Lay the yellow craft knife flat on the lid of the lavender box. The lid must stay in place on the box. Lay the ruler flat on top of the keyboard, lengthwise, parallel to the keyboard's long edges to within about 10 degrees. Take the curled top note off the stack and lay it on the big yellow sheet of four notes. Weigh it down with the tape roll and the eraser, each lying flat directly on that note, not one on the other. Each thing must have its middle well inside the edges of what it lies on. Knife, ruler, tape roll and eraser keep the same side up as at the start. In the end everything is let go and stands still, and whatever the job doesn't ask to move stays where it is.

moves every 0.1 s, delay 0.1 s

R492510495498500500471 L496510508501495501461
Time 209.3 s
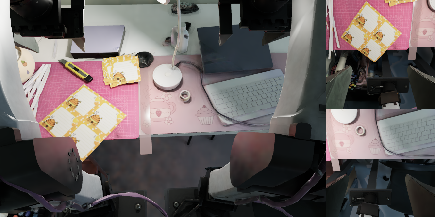C562 R543587336497588548600500505087 L452589330499589545600499504087

R484521491497500500471 L492521515502491501461
R470536483495500499484 L484539527504480503479
R461543477494502499500 L478549534506472504500
R457549472493504499500 L476556536505469504500
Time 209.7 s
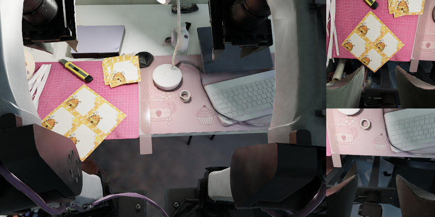C562 R534599331495592540599501511058 L448602341491587549598500518049

R457552473493506499500 L475559536504468503500
R458554473493507499500 L473563539504469503500
R458554474493508499500 L473567540503469503500
R458554475494508499500 L473567539503467503500
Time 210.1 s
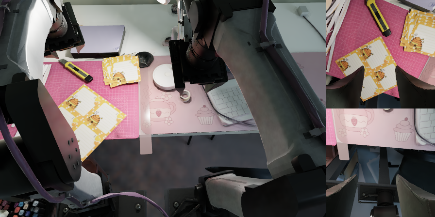C562 R517620321496596528599500514058 L439622355473582550589501546049

R457554475495509499500 L474565539504466504500
R457554475494509499500 L476557534505467504500
R457555476491509498500 L478549529504470505500
R463550479491509498500 L482534521504476504500
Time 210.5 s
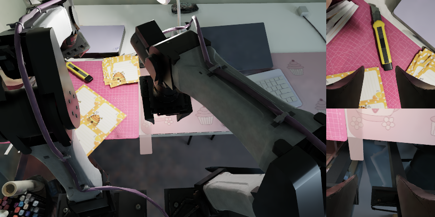C562 R502639312498598520599500514058 L432644367457580541571502570049

R468543482493508499500 L485520519505481504500
R476530487496507500500 L489500518507488504500
R482521490497506500500 L492490517507493504500
R489511495498505501500 L495487515506496504500
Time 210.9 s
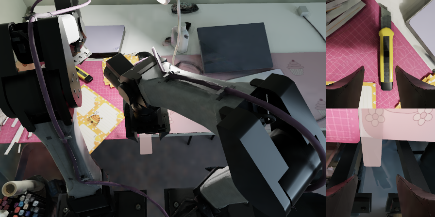C562 R494651306501599513599498511058 L430652369450580535561503579049

R494505498499504501500 L496489513505497504500
R496502499500503501500 L497490513504498503500
R496502500 L498490512504498503500
R496502500 L498493510503499502500
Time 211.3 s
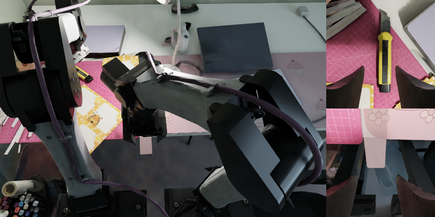C562 R493652306501599512600498509058 L429650371448577536559502581049

R497502500 L499497505
R498501499 L499500502
hold
hold
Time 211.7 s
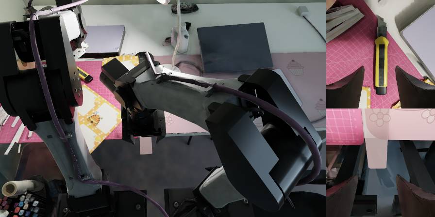C562 R492652306501599513600498507058 L429649372447576537559502581049

hold
hold
hold
R499509502 L500510501
R499518503500499501500 L499520502
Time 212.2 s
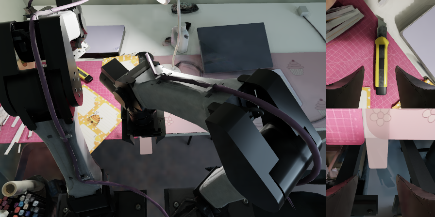C562 R492653306500599513600499507058 L428649373447576538559501581049

R501522502 L499528499
R504521500 L500534492496501499500
R503517501 L501534488495501499500
R503515500 L502532486495501499500
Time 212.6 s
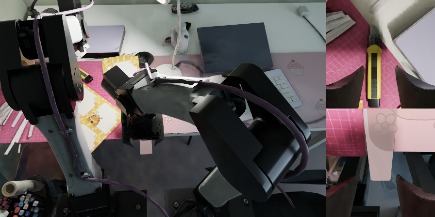C562 R491660306499599513600500507058 L428655376446574541559498581049

R503509500 L502524486495501499500
R503504500 L502517486495501499500
R502500502 L501513487495501499500
R502500502 L501512487495501499500
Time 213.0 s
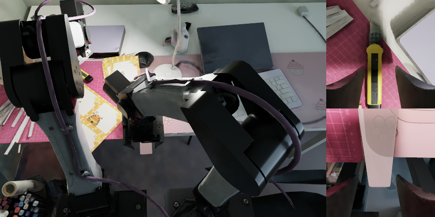C562 R491662306500599513600499508058 L428658376446574540559499581049

R502500502 L501512488495501499500
R501500502 L501509490496501499500
R501500502 L500506493
L500504495
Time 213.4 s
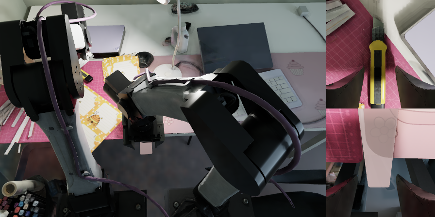C562 R492663306500599512600499509058 L428661373447576538559501581049

L501501498
L501500499
hold
hold
R500499500500500500460 L501499500500500500460
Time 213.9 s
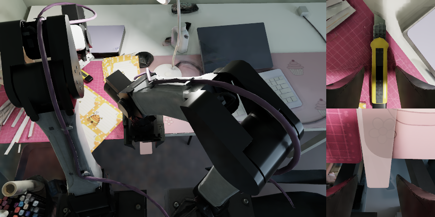C562 R492663306500599512600499509058 L428661373447576538559501580049

R499499500500500500460 L501500500500500500460
R499499500500500500478 L500499500500500500471
R500499501500500500485 L499499500500500500477
R500499501500499500485 L499499500500500500477
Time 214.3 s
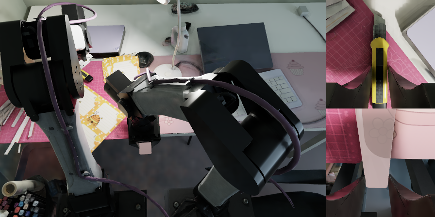C562 R492663306500599512600499509034 L429661373448576538560501580025

R499499500500499500485 L500499500500500500477
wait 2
R500497488 L501488499
R501494476 L503478498
R503492464 L503471500
R504490457 L501465506505500501490
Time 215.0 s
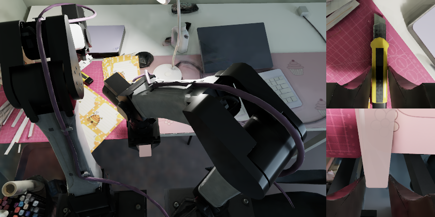C562 R492661301500599511599498512034 L430661369449579533560506580025

R504492463502503501490 L499466513508499501490
R504495471502505501490 L498467516509499502490
R504498484502505500490 L498469518510499502490
R505500492502504499490 L498472517509500502490
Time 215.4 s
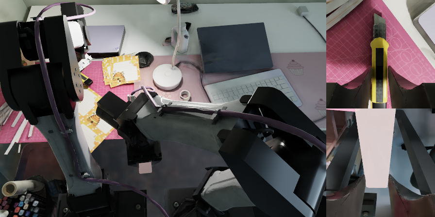C562 R492659291499599511599500511034 L430659368449580531560507580025

R505501497502503499490 L498472516509500502490
R505501498502502499490 L498472516509500502490
R505501498 L499475514508499502490
R505501498 L499484510506499501490
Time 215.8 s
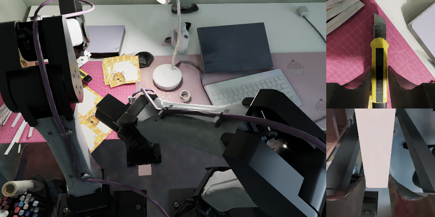C562 R493659290499599511600500510034 L429654371448577536560503580025

R504500499 L500495504
R503500500
R502500500 L500503500
L500503499
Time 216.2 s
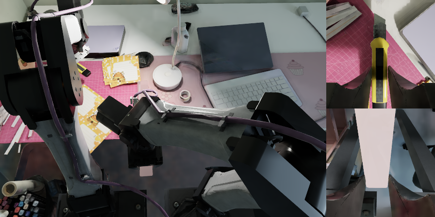C562 R493659290499599513600499509034 L429652372448576538559501580025

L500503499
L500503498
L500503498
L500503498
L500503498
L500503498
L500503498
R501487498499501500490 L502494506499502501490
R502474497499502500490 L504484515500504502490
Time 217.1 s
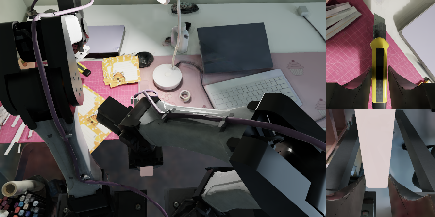C562 R495659289502599512600497509034 L429652372447576538559501581025

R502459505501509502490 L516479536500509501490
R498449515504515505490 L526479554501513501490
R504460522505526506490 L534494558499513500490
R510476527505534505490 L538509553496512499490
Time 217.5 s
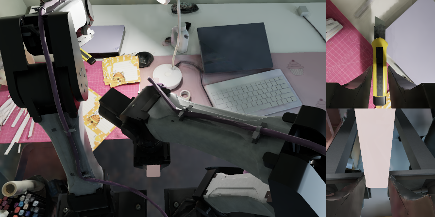C562 R499646289504599511600496497034 L436642387450573546566499575000

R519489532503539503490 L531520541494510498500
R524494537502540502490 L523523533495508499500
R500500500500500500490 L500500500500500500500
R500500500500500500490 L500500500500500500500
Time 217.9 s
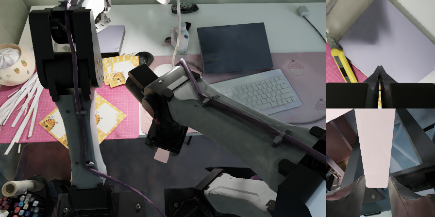C562 R506645296508599510593496463034 L444645399453574548572500570000

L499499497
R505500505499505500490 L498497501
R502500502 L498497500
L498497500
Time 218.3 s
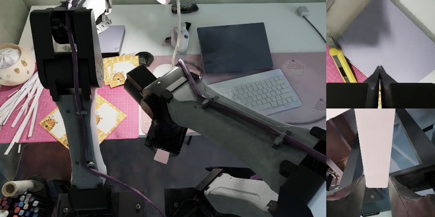C562 R505645295507599510594496466034 L444645398453574548572500570000

L498497501
R506499508500508501490 L496497495502498499540
R511498514500514501490 L495497491505496499540
R521498525501523501490 L490498478511492498530
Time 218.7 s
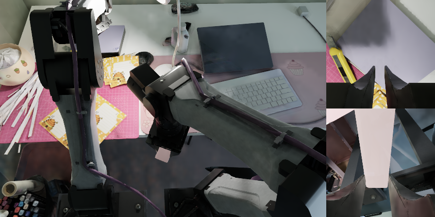C562 R508645298508599510591496459034 L444645398453573549571499570039

R528498535502530502490 L487498465514488497505
R538501546501532501490 L484497454517484495500
R544502556502530501490 L479498449519481495500
R548503563503527501490 L479504453517482495500
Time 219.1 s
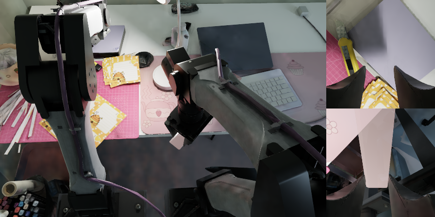C562 R521646310511599505569496427034 L442644387448563558561480576044

R551503564503525501490 L482510459514484495500
R551504563502524501490 L487517470507489496500
R551504562502524500490 L490521476502494497500
R544505555503521500490 L493516484500497498500
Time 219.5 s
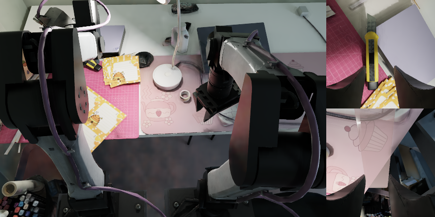C562 R538649329512599500543495410034 L438647378443557559551468580044

R538506549503520500490 L495510488
R525512535503514500490 L497505492
R516517525503509500490 L497503493
R508520515502504500490 L497503493
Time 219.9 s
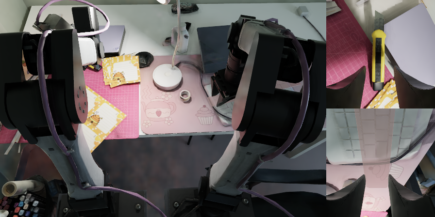C562 R548653340512599500527496404034 L437648377443558558550468581044

R505520510 L497503493
R502516505 L498503495
R500512499 L500502497
R501508500 L501502499
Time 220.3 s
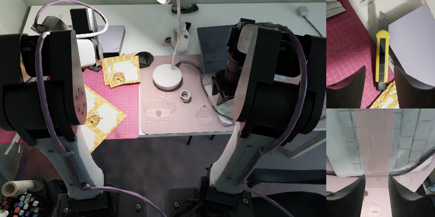C562 R549657343513599502526498404034 L436649375442558557549469581044

R501506501
R501506501
R501506501
R501505500
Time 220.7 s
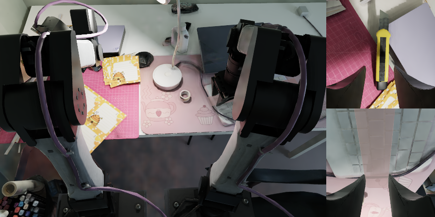C562 R549657343513599501526498403034 L437649375443558558549468581044

R500503500
hold
hold
hold
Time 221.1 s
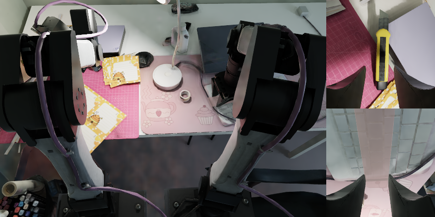C562 R549658343513599501525497403034 L437649375443558558549468581044

hold
L498508506501500502500
L496517512501500503500
L496525511499500503500
L497535505494500503500
L497531504494500503500
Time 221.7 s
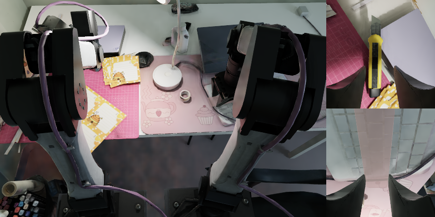C562 R549658343513599501525497403034 L436651380442554561550464579044

L497526504495500503500
L497520503496499502500
L498516501496499502500
L498511502496499502500
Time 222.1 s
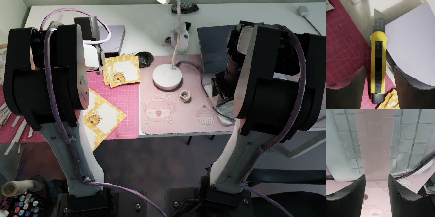C562 R549658343513599501525497403034 L436656380442555560550465579044

L498510502497499502500
L498510502497499502500
L498510502497500502500
L498506503498500502500
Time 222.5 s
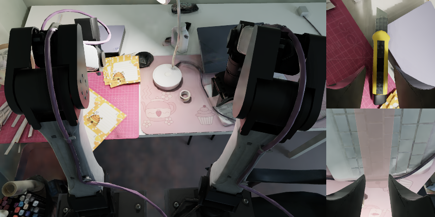C562 R549658343512599501525497403034 L436658380442556559550467580044

L499500504
L499497504
L499498502
hold
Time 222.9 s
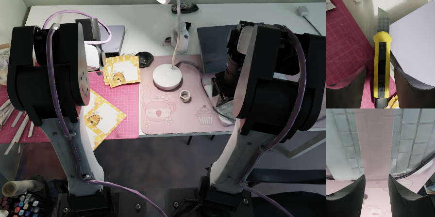C562 R549658343512599501525497403034 L435658380441555558550468581044

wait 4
L500501501
L500503501
L500503501500500500460
L501501501500500500460
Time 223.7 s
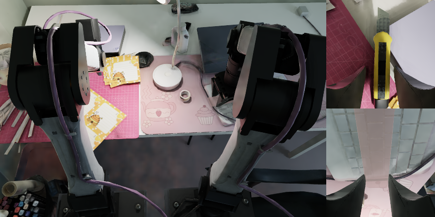C562 R549658343512599501525497403034 L435659381441555558550468581024

L500500500500500500477
L500500500500500500477
L500500500500500500477
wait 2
L498491499
L495482497499500500490
L495477498494500499490
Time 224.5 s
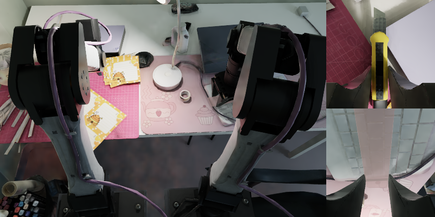C562 R549658343512599501525497403034 L435659380441556558550470581025

L495471500491499499490
L494466505492499499490
L494463509494499499490
L495468509497499500490
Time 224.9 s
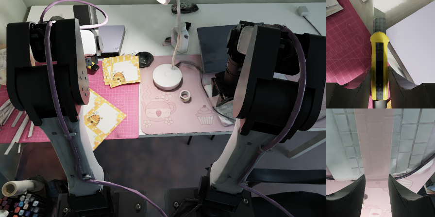C562 R549658343512599501525497403034 L434653379442567546549483585025

L495476507498499500490
L496487502
L497494500
L497498499
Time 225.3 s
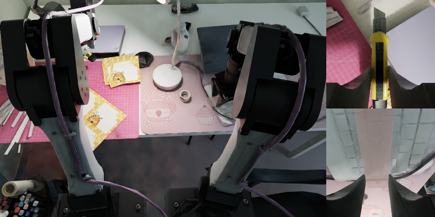C562 R549658343512599501525497403034 L433648382442567546549484586025

L497499498
L497499498
L497498498
L498498499
L499498500
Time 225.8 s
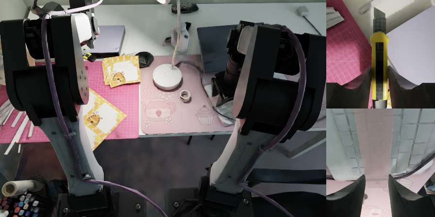C562 R549658343512599501525497403034 L433648381442568545549485586025

L499498500
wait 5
L505496507497503500490
L511493515493506500490
L521491530491510500490
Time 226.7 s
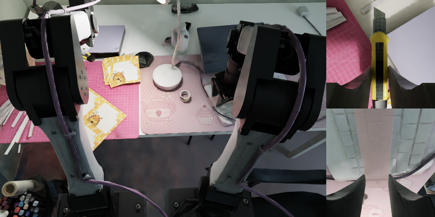C562 R549658343512599501525498403034 L432646382442569542549489586025

L530495538489513500490
L539502540490514499490
L542508538491513499490
L533513529494509499490
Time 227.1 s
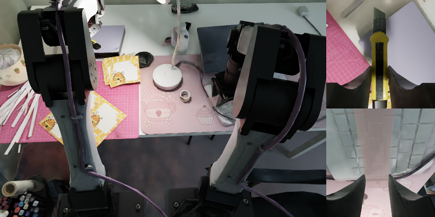C562 R549658343512599501525498403034 L440644393446574539558500581025

L526516523496507498490
L518519515497504498490
L514520512499503498490
L513522510499503498490
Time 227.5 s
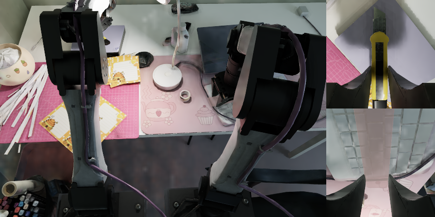C562 R549658343512599501525498403034 L444648399447576539561502579025

L513522510
L512517508
L512511506
L512506505
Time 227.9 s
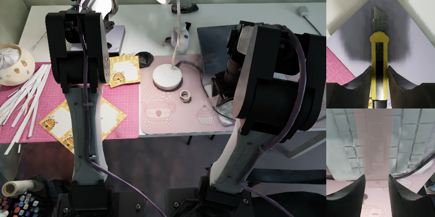C562 R549658343512599501525498403034 L445652400447576538562503579025

L511505505
L511505505
L512505505
L510505503
L507504502
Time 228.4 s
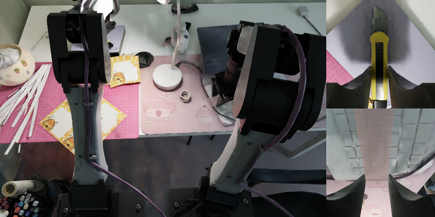C562 R549658343512599501525498403034 L447653401449576540563502578025

L502502501
hold
hold
hold
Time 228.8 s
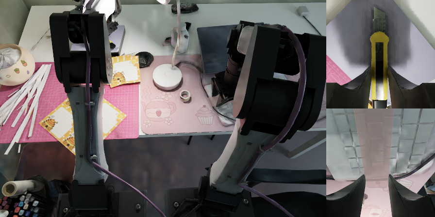C562 R549658343512599501525498403034 L448653402450577540564502577025

hold
R500500500500500500517 L499500499500499500518
R500500500500500500517 L499500499500499500518
R500500500500500500513 L499500499500499500516
hold
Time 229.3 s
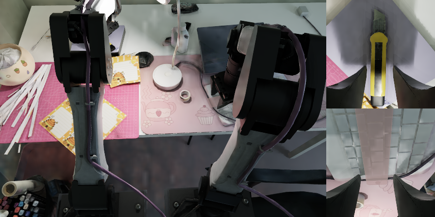C562 R549658343512599501525498403050 L448653402450577540564502577042

hold
hold
hold
hold
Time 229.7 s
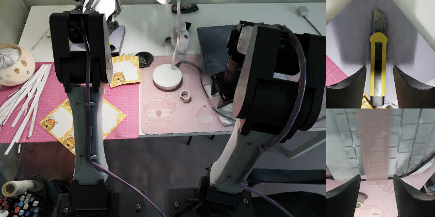C562 R549658343512599501525498403050 L448653402450577540563501577042

hold
R500491500 L503493496
R500482500 L507485493
R498470502501499499511 L512473489
R496462503503498499511 L518460488
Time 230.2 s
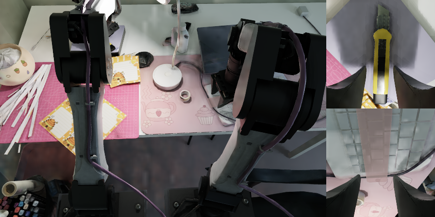C562 R549655342512599498525495403054 L449654399450579536563505578042

R493465505509488496506 L524456480503510498540
R489471507514477493500 L527455472503520496540
R484481504515468491500 L527469461499530493527
R482492495511465490500 L529486456495537491506
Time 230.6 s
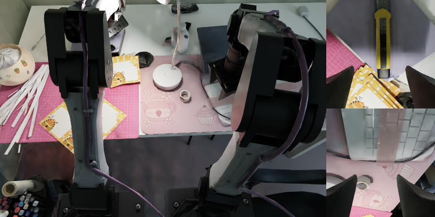C562 R545646347515598516541508409060 L455644392457579544572501569084

R483499491509464489500 L531501451492541490500
R483500491509463488500 L532507449490543489500
R483499491510463487500 L530504456492540489500
R483498492511463487500 L524499465495536490500
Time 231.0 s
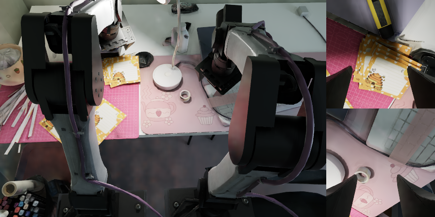C562 R538645348514592536572516432060 L464648377483587545592498538087

R483499492511463487500 L519495475499528492500
R483500492510463487500 L516495480500523493500
R480500492510462488500 L511494487501516495500
R479501493510461488500 L507493491502510496500
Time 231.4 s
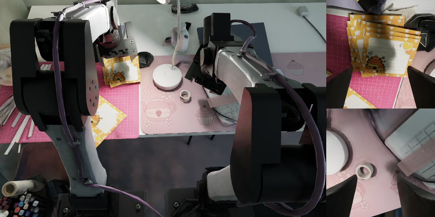C562 R533644349509583555592514464060 L468648371498590544598493518087

R478502493511461489500 L504492493502506497500
R478503493511461489500 L503492494502504498500
R481506492509465490500 L503491495502504498500
R483509493507469491500 L502491495502503498500
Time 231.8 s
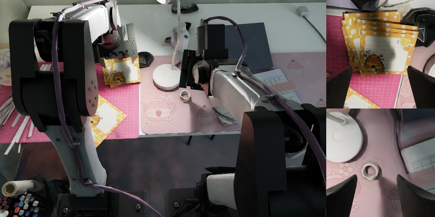C562 R527644350495574567600506501060 L468648371501590544599492515087

R486515493504478494500 L502493496502502498500
R488519494501486496500 L501497497
R491517492499492498500 L501500498
R494515491497495499500 L501502499
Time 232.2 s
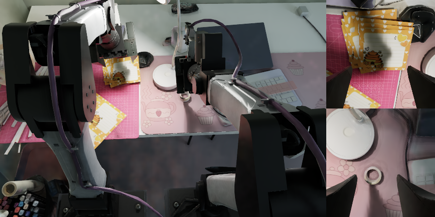C562 R524647351488571570599500517060 L469646370503589546599490513087

R496511490497496500500
R496508492498497500500
R496508492498497500500
R496508492498497500500
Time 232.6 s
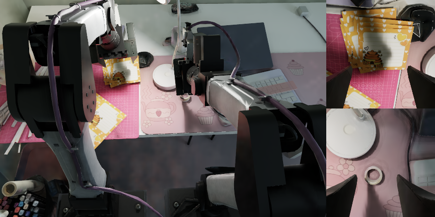C562 R524648350487571569598500518060 L469646369503589546599490512087

R497506493
R498503496
R498501498
hold
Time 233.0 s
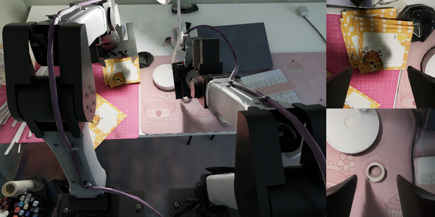C562 R523650348486573567598500520060 L469646369503589546599490512087

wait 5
R501498501
hold
hold
L500511504500501501500
L500521508
L500527505
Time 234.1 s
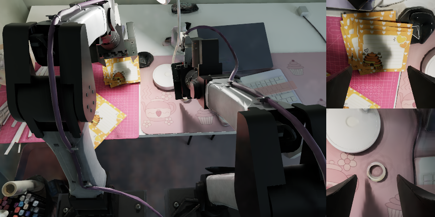C562 R523650348486572567598500520060 L469646372503587550599489512087

L501533500496501501500
L501533496495501501500
L500529497495501501500
L500522497496501501500
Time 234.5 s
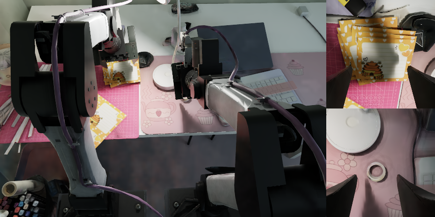C562 R523650348486572567598500520060 L469653373503587549599490512087

L500518497496501501500
L500514497496501501500
L499513497496501501500
L499513498496501501500
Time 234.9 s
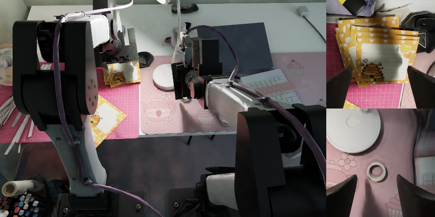C562 R523650348486572567598500521060 L469654372503587549599490512087

L500513498497501501500
L500510498
L499504499
hold
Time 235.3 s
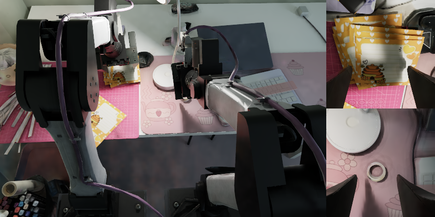C562 R523650348486572567598500521060 L469657372503589546599490512087

hold
L500503500
L500505500
L499507499
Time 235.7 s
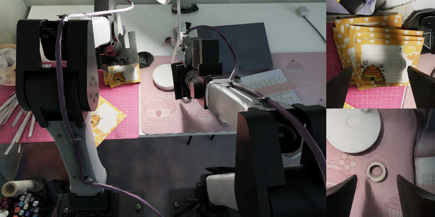C562 R523650348486572567598500521060 L469657372503588547599490511087

L499508498
L500505498
L500503498
hold
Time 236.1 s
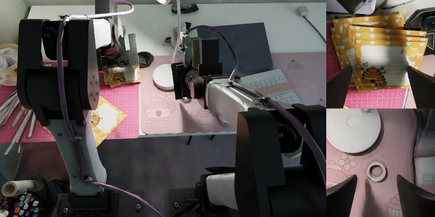C562 R523650348486572567598500521060 L469659372503588546599491511087

hold
L499500500499499500480
L499500500499499500480
L500500500500500500488
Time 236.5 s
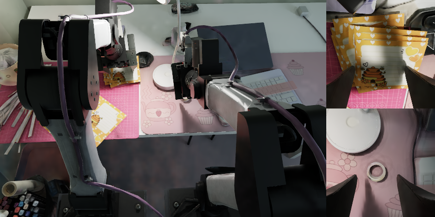C562 R523650348486572567598500521060 L468659372503589546599491511071

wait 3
L500499500500500500506
hold
L500493500
L500487499
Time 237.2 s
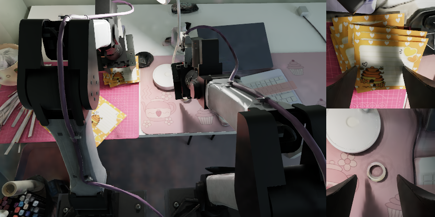C562 R523650348486572567598500521060 L468659371503589546599491512071

L500487500
L500486505
L500485507504500500500
L500485507504500500500
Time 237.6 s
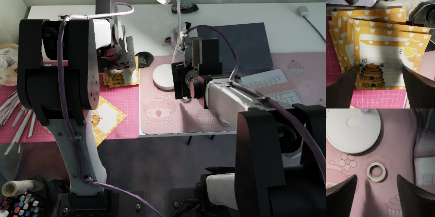C562 R523649348486572568598500521060 L468660370503590543599491512071

L500485507504500500500
L500485507504500500500
L500485507504500500500
L500486507504500500500
L500489506503500500500
L500493504
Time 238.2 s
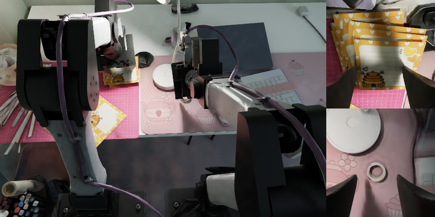C562 R523649348486572568598500521060 L468657371503589545599491512071

L500498501
hold
hold
L494490491499496500500
L489479482498492500500
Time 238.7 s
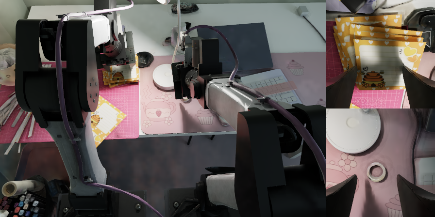C562 R523649348486572568598500521060 L468656370503589545599491512071

L475479465497481500500
L461486451495470500500
L451503434490462500500
L449515428488459499500
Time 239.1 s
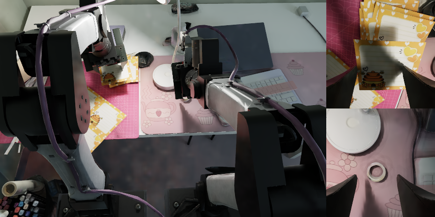C562 R523649348486572568598500521060 L458646358492590542594492534071

L452519428488459499500
L454517430489460499500
L464517443490466500500
L472519454491471500500
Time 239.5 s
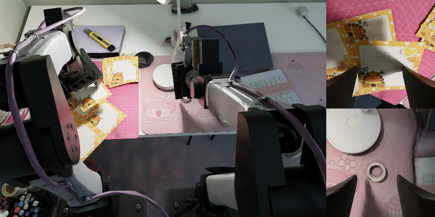C562 R523649348486572568598500521060 L443648336478594526572497570071

L484527468493481499500
L492533476495489499500
L498534484496495499500
L501534486495497499500
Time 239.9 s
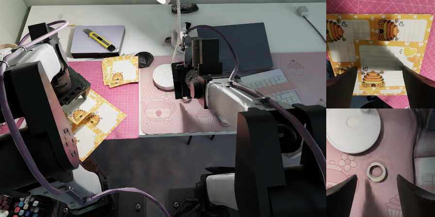C562 R523649348486572568598500521060 L438653331474594522561498579071

L502528487495498498500
L502524486493498498500
L503520486493498498500
L503519488494498498500
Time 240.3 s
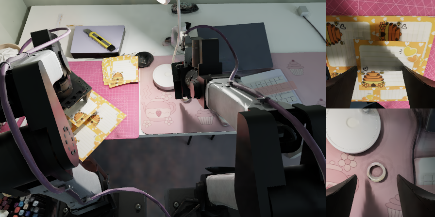C562 R523649348486572568598500521060 L438655331474594523561498579071

L502519488494498498500
L502519488494498498500
L502515489495498498500
L501508494
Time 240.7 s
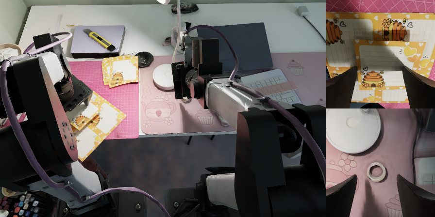C562 R523649348486572568598500521060 L439659328475595518560500580071

L500503498
hold
hold
hold
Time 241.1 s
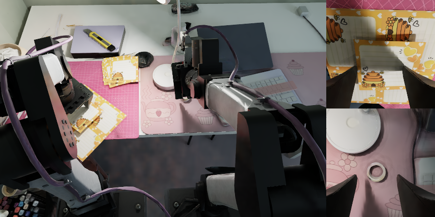C562 R523649348486572568598500521060 L439660328475595517559501581071

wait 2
L500502500
L500504500
L500504499
L500502499
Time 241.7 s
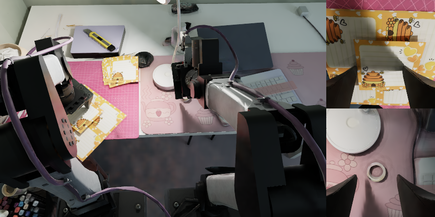C562 R523649348486572568598500521060 L439661327475595517559501581071

L500500500500501500517
L500500501500501500517
L500500501500501500511
hold
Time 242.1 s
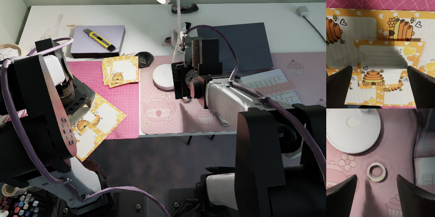C562 R523649348486572568598500521060 L439661327475595517559501581087

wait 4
L500490501
L500480501
L503466507502502501460
L504452519506504502460
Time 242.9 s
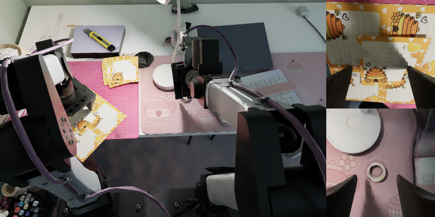C562 R523649348486572568598500521060 L440660324478597511559504580069

L514451542512515502464
L528458558516527501484
L543470566515534499492
L550477569513535498500
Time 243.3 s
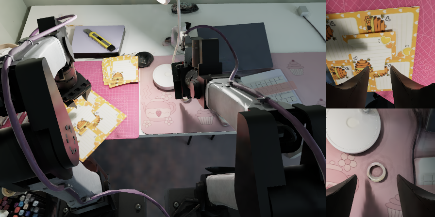C562 R523649348486572568598500521060 L446648339479594528574497567033

L548484565512536498500
L545488558513537497500
L543488553514539498500
L545487553514541498500
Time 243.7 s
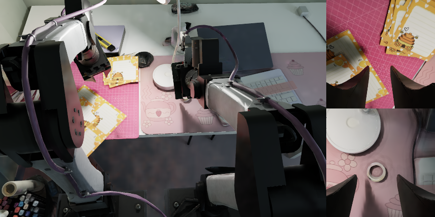C562 R523649348486572568598500521060 L458646359492589545593490536033

L549487555514543498500
L551487557515543498500
L552487556516544498500
L552487554516544498500
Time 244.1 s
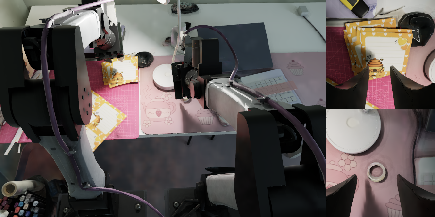C562 R523649348486572568598500521060 L470646377513582555599487495033

L551487551516545497500
L549487548517545497500
L551488547519545497500
L554489546520545497500
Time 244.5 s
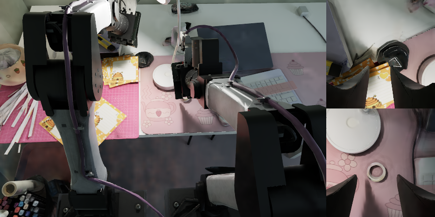C562 R523649348486572568598500521060 L481646394537574556589490455033

L554491540520545496500
L551493533520545496500
L545495525521543496500
L541494521522542495500
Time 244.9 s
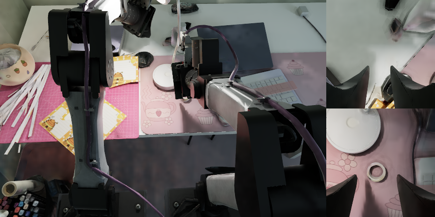C562 R523649348486572568598500521060 L492648408559564549563500423033

L536495513519536495500
L532495510517531495500
L528498507512522495500
L526502507509515495500
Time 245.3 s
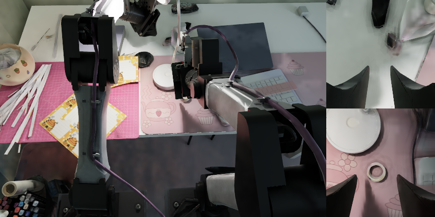C562 R523649348486572568598500521060 L498650412572558538539511409033

L522500502505510496500
L519496500503507496500
L516490501503506496500
L514488501503505496500
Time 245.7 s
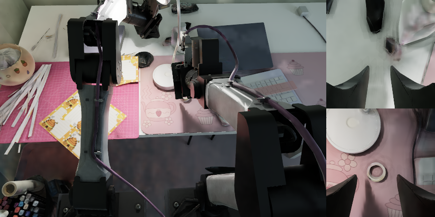C562 R523649348486572568598500521060 L500653413574557536535513407033

L514489500502505496500
L513492499501504496500
L512493499501504496500
L508497498500503497500
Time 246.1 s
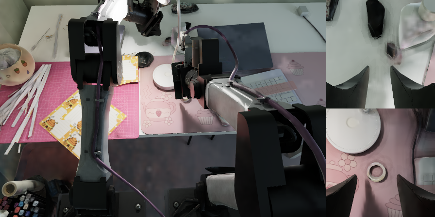C562 R523649348486572568598500521060 L503651413576554535533514407033

L504499499
hold
hold
hold
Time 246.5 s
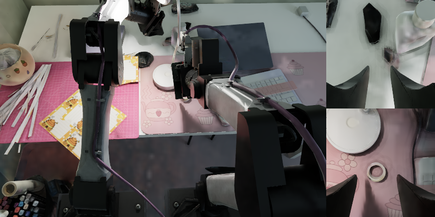C562 R523649348486572568598500521060 L504650413578553534532513406033

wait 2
L504506501
L509511501500500501500
L512515501
L513518500499501501500
L509520499
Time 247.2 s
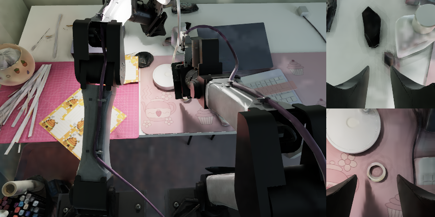C562 R523649348486572568598500521060 L507652414579552533529515406033

L504519500
L501512501
L499507500
L499506499499497501500
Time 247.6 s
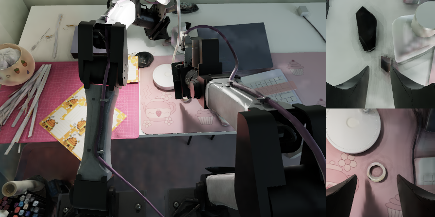C562 R523649348486572568598500521060 L509656414579552532529515405033

L499506499498497501500
L499508496497498501500
L499506496497498501500
L499506496497498501500
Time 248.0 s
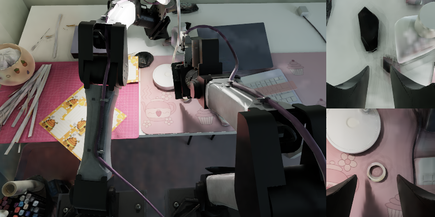C562 R523649348486572568598500521060 L509657414579552533529515406033

L499502498
L500498500
L500495501
L500494501
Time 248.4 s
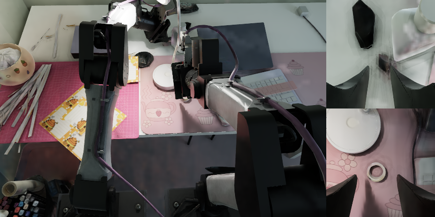C562 R523649348486572568598500521060 L509659413578554532531512406033

L500493502
L500493502
L503495503
L506496503
L507499504
L506502503
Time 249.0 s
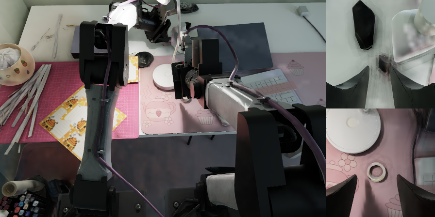C562 R523649348486572568598500521060 L510659413578553533531513406033

L503502503
L500503503
L499503502
L499503502
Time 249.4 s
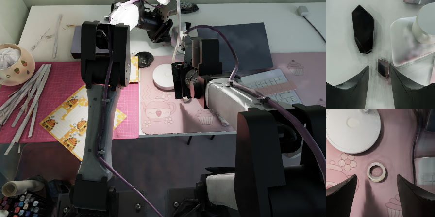C562 R523649348486572568598500521060 L511658414578553533531514406033

L499503502
L499503502
L500503502
L499503502
L499503502
L500502502
L500503501
L499504500
L499504500
L500503500
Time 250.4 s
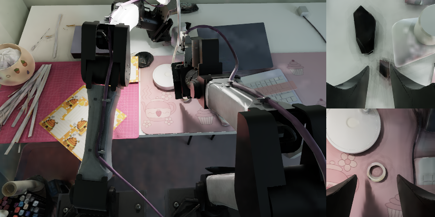C562 R523649348486572568598500521060 L511659414578553533531514406033

hold
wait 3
L500502500
L499504499
L499504499
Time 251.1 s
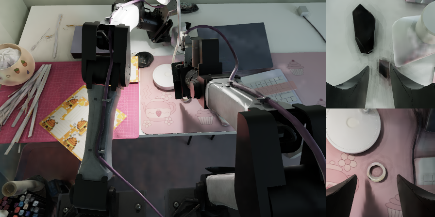C562 R523649348486572568598500521060 L511659415578553534531514406033

L499505498
L499506497
L499506497
L499506497
L499506497
L499506497
L499506497
L499506497
L499505497
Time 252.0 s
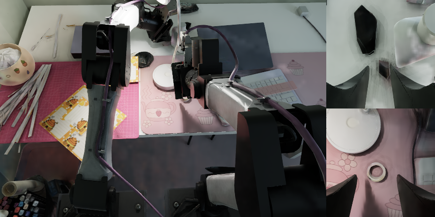C562 R523649348486572568598500521060 L511659415578553534531515406033

L499504498
L499502498
L500501499
hold
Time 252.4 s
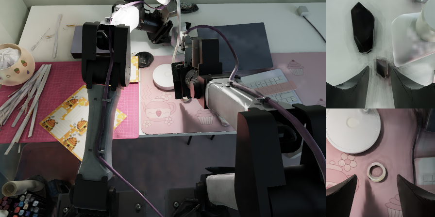C562 R523649348486572568598500521060 L511661414578553533531513406033

L500498501
L500498501
L500498501
L501498501
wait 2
L500498501
L500498501501500500468
L500498501501500500468
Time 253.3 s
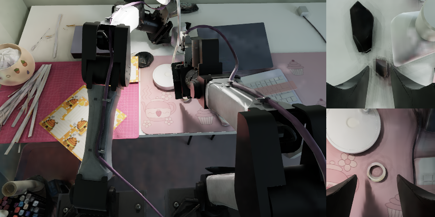C562 R523649348486572568598500521060 L511661414578553533531513406017

L500498501501500500485
L500499500500500500485
L500499500500500500485
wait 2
L494488499
L489477498
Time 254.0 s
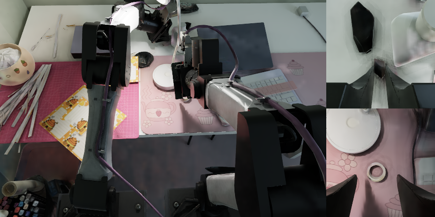C562 R523649348486572568598500521060 L511661414578554533531513406017

L488470498
L487462502504501500490
L489462505505500500490
L493462508508500499490
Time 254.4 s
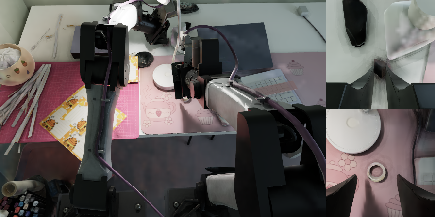C562 R523649348486572568598500521060 L508661411577556529530507405017

L498464508508501499490
L500466506507501499490
L500466506507501499490
L500466506507501499490
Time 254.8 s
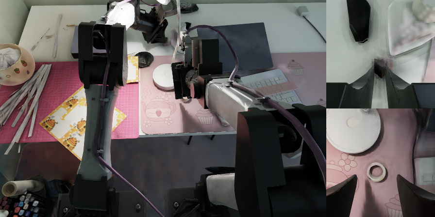C562 R523649348486572568598500521060 L507660411577556530531508405017

L500467506507501499490
L500474505506501499490
L500486502503500499490
hold
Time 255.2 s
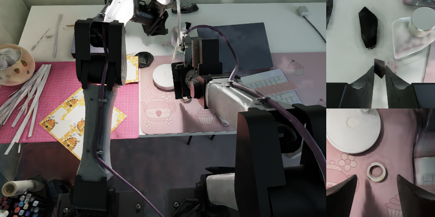C562 R523649348486572568598500521060 L507650413578553533530515406017

L500508499
L500509498
L500509498
L500510498
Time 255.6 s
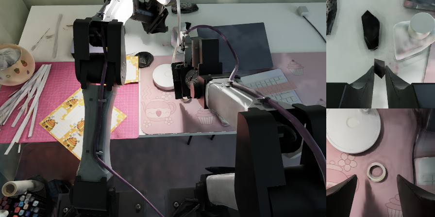C562 R523649348486572568598500521060 L507649414578553534530516406017

L500510497
L499510497497500500490
L500509497
L500508498
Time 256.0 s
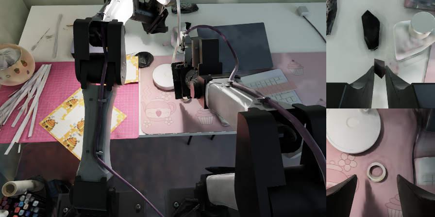C562 R523649348486572568598500521060 L507650414578553534530516406017

L500507498
L491499493496498500490
L481491488495495499490
L464478476493490498490
L452455470494487498490
L446442465499485498490
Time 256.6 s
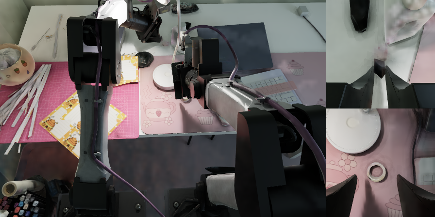C562 R523649348486572568598500521060 L497654404576557532538501407017

L445444460502485499490
L448463452502486499490
L450481447501487500490
L453495443501488500490
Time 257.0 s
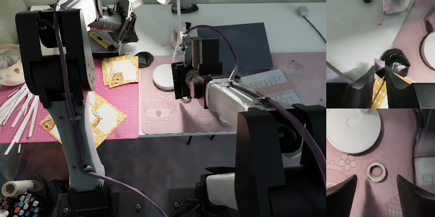C562 R523649348486572568598500521060 L478641388570556545554501416017

L455499442502489500490
L456499442503490500490
L456498444504490501490
L456498445506489502490
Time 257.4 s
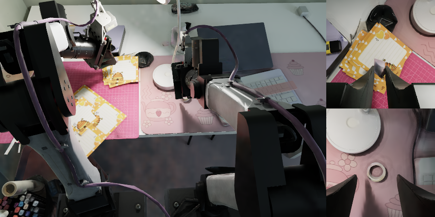C562 R523649348486572568598500521060 L462645365563557553567496426017

L456498445506489503490
L458499445506487503490
L459499446507486503490
L466500453506486503490
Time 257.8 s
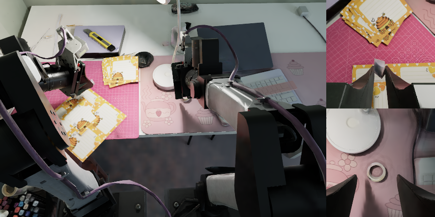C562 R523649348486572568598500521060 L446647345551556566580497440017

L471500461506488503490
L481505475505493503490
L488510484504497502490
L496515494503500502490
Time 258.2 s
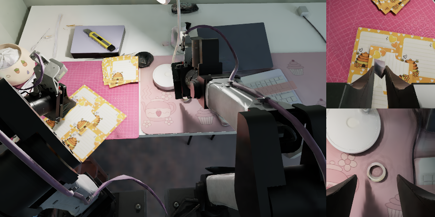C562 R523649348486572568598500521060 L438649333540554573588499452017

L498518498503502502490
L501521499
L502521499
L501513500
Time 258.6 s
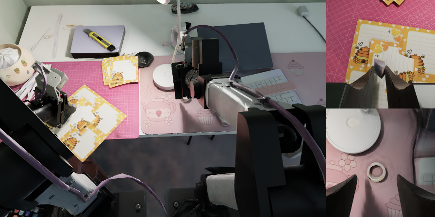C562 R523649348486572568598500521060 L437655333540554574588502452017

L501506500
L501502501
hold
hold
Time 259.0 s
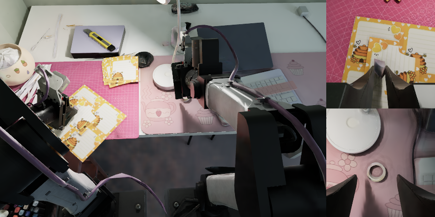C562 R523649348486572568598500521060 L437656332540554574588501452017

hold
hold
hold
hold
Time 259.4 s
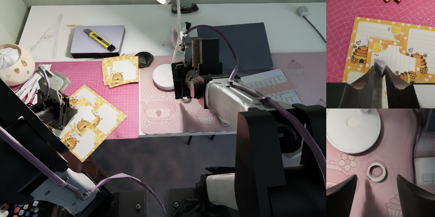C562 R523649348486572568598500521060 L437656333541553574587502451017

hold
hold
R498509503 L500503500
R497517507501499500500 L500505500
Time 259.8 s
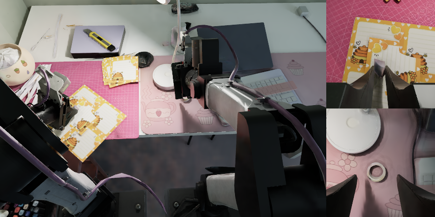C562 R523649349485571569598500521060 L437657333541553574587502451017

R497523504 L500507499
R498530496496499500500 L500507499
R499529492495499500500 L500505500
R499526492496499500500 L500502500
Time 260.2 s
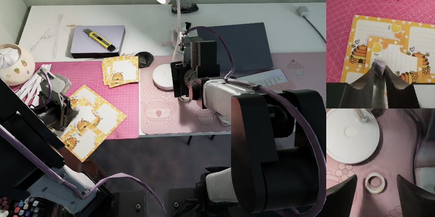C562 R522653352485569571598500521060 L437659333541553574587502451017

R499521492496499500500
R499516492496499500500
R499512492496499500500
R498511492497499500500
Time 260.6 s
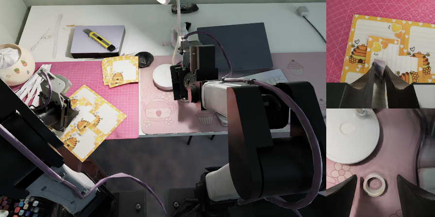C562 R523656352485570570598500521060 L437659333541553574587502451017

R499511493497499500500
R499511493497499500500
R498509494497499500500
R499505496
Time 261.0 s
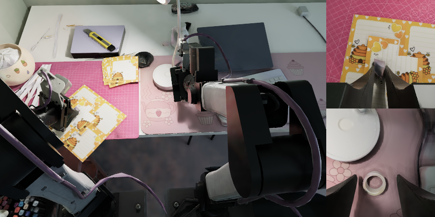C562 R523658351485571568598500521060 L437659333541553574587502451017

R498502498
R499501499
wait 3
R500501499500500500460 L500500500500499500524
R500500500500500500460 L500500500500499500524
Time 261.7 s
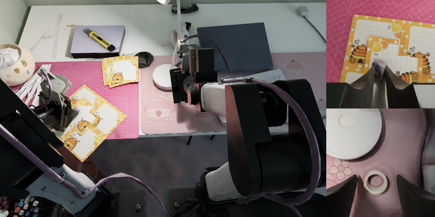C562 R522658350485572568598500522043 L437659333541553574587502451020

R500500500500500500478 L500500499500500500519
R500500500500500500488
R500500500500500500488
R500500500500500500488
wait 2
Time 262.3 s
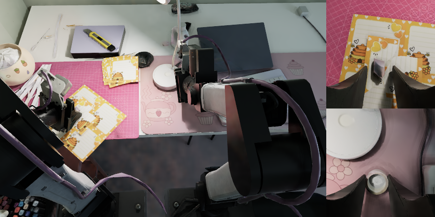C562 R522658350485572568598500522033 L438659332541553574587502451039

hold
R500490498 L499492501
R501479496 L499486501
R501472497 L496477503
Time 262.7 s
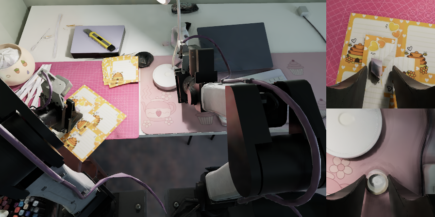C562 R523658348485574565598501522033 L439659331543554573587498451039

R500465505504500501490 L492470507503500504500
R499467513507500501490 L479457507503495505521
R499472515508500501490 L470449505502491506521
R500480512506501501490 L449446502499482506512
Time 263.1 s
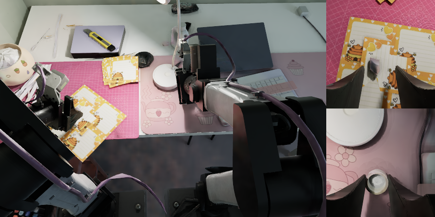C562 R523654346485575564598501522033 L437650330540554574589497454060

R500483511505501500490 L435449499496475505500
R500482511505501500490 L429454495493470504500
R500482511506501500490 L431457492492469502500
R500484510505501500490 L440462492492472502500
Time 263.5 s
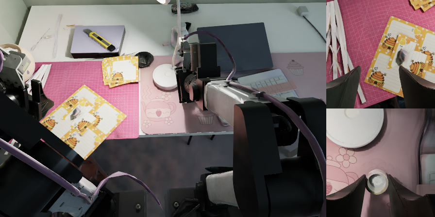C562 R522652347484574566598501522033 L417635329518559579598498479060

R501490506503501500490 L447467493493475501500
R501496504 L461478494494481500500
L470486495495485499500
L481492497497490500500
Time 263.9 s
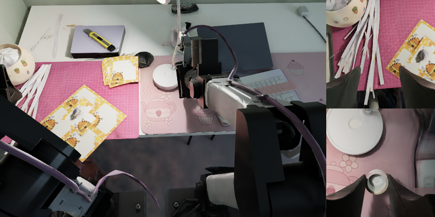C562 R522650349484572568598501522033 L405626326502563577600498499060

L487494499498494501500
L490495501499496501500
L491495501499497502500
L491494502499497502500
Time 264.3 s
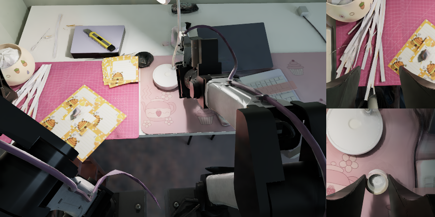C562 R522650349484572568598501522033 L403627326500565576600497502060

L491494502500497502500
L493495502
L496498501
L497498501
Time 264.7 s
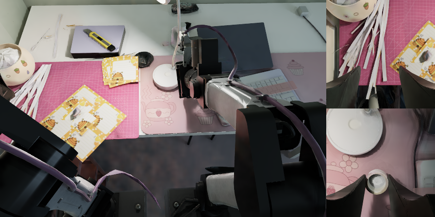C562 R522650349484572568598501522033 L402625326498565576600498505060

L498499501
L498499501
hold
hold
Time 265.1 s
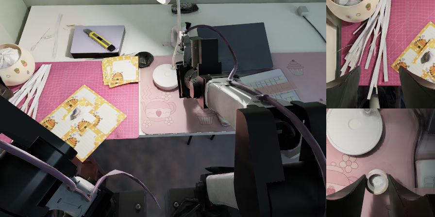C562 R522650349484572568598501522033 L401625326497565576600499505060

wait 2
R491497492500496500490
R481493483499493500490
R460488477500487500490
R445487474500483499490
R434493478500480499490
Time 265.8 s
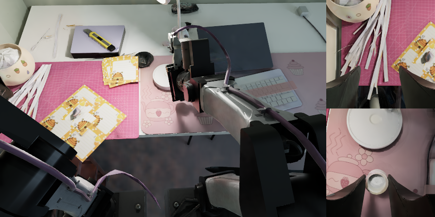C562 R510647342475573564594501535033 L401625326497565576600499505060

R431496484501480499490
R430497490501480499490
R430501491500481498490
R430502490500483499490
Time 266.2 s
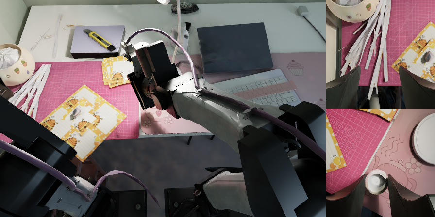C562 R486645336460573555581499559033 L401625326497565576600499505060

R430501489500486501490
R430500487500488501490
R431500486500489501490
R437500487500490501490
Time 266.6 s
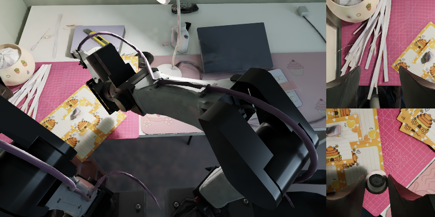C562 R460644331450573547568500573033 L401625326497565576600499505060

R445502489500491501490
R461509492500494501490
R473516494500496500490
R487524497
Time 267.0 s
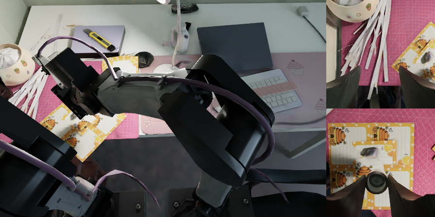C562 R445645328444571543561501579033 L401625326497565576600499505060

R494528499
R499528500
R504532497498500497490
R508530494497500496490
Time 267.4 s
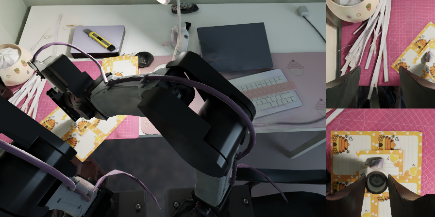C562 R440648329442568544561501580033 L401625326497565576600499505060

R510526492497500495490
R509520493497500496490
R508518494498500497490
R508517494498500497490
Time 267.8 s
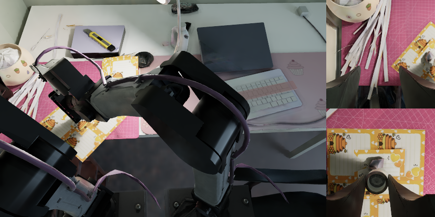C562 R441650329442569543561501580033 L401625326497565576600499505060

R509518493498500496490
R507515494498500496490
R504509497
R502504499
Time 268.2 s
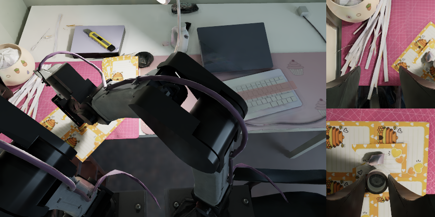C562 R443654327444572542561500580033 L401625326497565576600499505060

R502502500
hold
hold
hold
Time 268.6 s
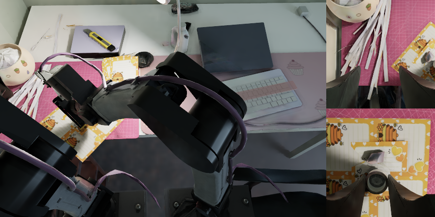C562 R443655327445572542561500580033 L401625326497565576600499505060

hold
R500503500
R500506500
R500505500
R500503500
hold
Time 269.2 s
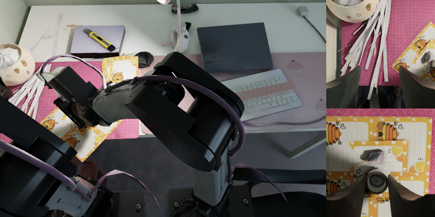C562 R443656327445572542561500579033 L401625326497565576600499505060

hold
hold
R499499500500500501530
R499499500500500501530
R500500500500500500520
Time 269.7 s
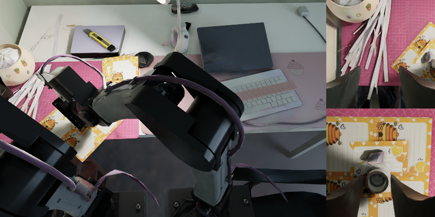C562 R443656327445572542561500579061 L401625326497565576600499505060

hold
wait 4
R500494500
R500487500
R499478500
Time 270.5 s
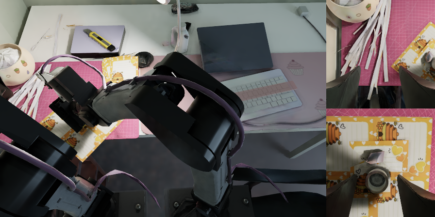C562 R444657326447574541561500579062 L401625326497565576600499505060

R495466503502500503500
R502445505504502506508
R511428506505503508508
R528425504506506509505
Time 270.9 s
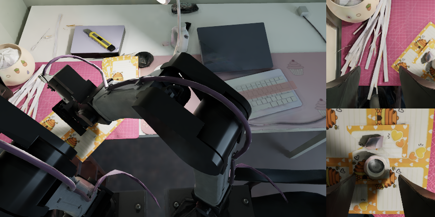C562 R449652323450578539561499579069 L401625326497565576600499505060

R541431504506508509500
R546447502504508506500
R546464498502507503500
R533476498501505502500
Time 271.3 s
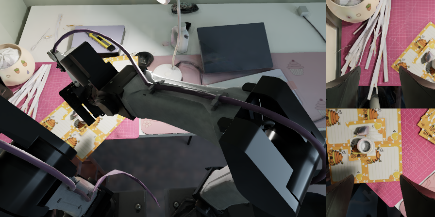C562 R463633324449573546567500574069 L401625326497565576600499505060

R524481499501504502500
R513487500501502502500
R507491500
R504494500
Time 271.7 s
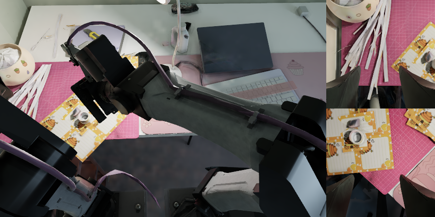C562 R468630323451573548569500572069 L401625326497565576600499505060

R504494500
R504494500
R504493500
R503494500
R501496500
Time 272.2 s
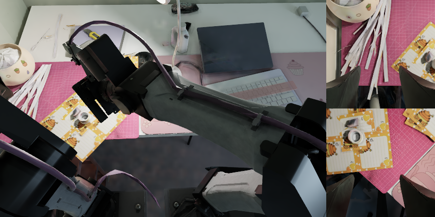C562 R469629323451572549570500571069 L401625326497565576600499505060

hold
hold
hold
hold
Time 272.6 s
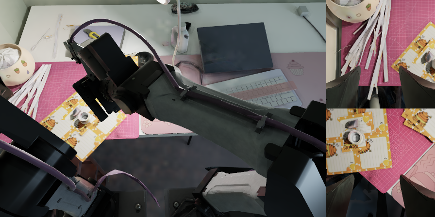C562 R469629324451572549570500571069 L401625326497565576600499505060

hold
hold
hold
hold
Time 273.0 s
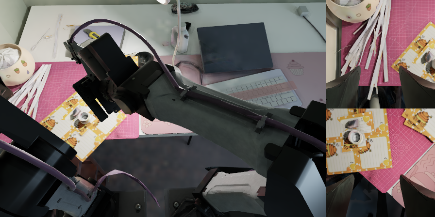C562 R469629323450572549570500571069 L401625326497565576600499505060

hold
hold
hold
hold
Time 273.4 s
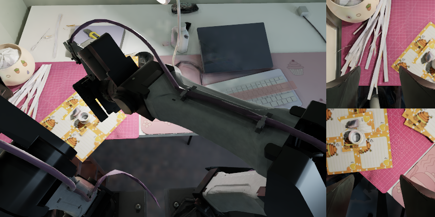C562 R469629323450572548570500571069 L401625326497565576600499505060

hold
hold
hold
hold
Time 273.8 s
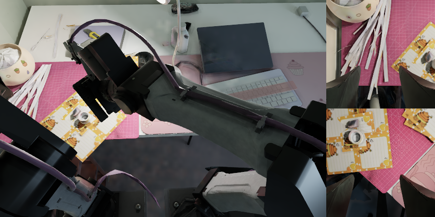C562 R469629323450572548570500571069 L401625326497565576600499505060

done
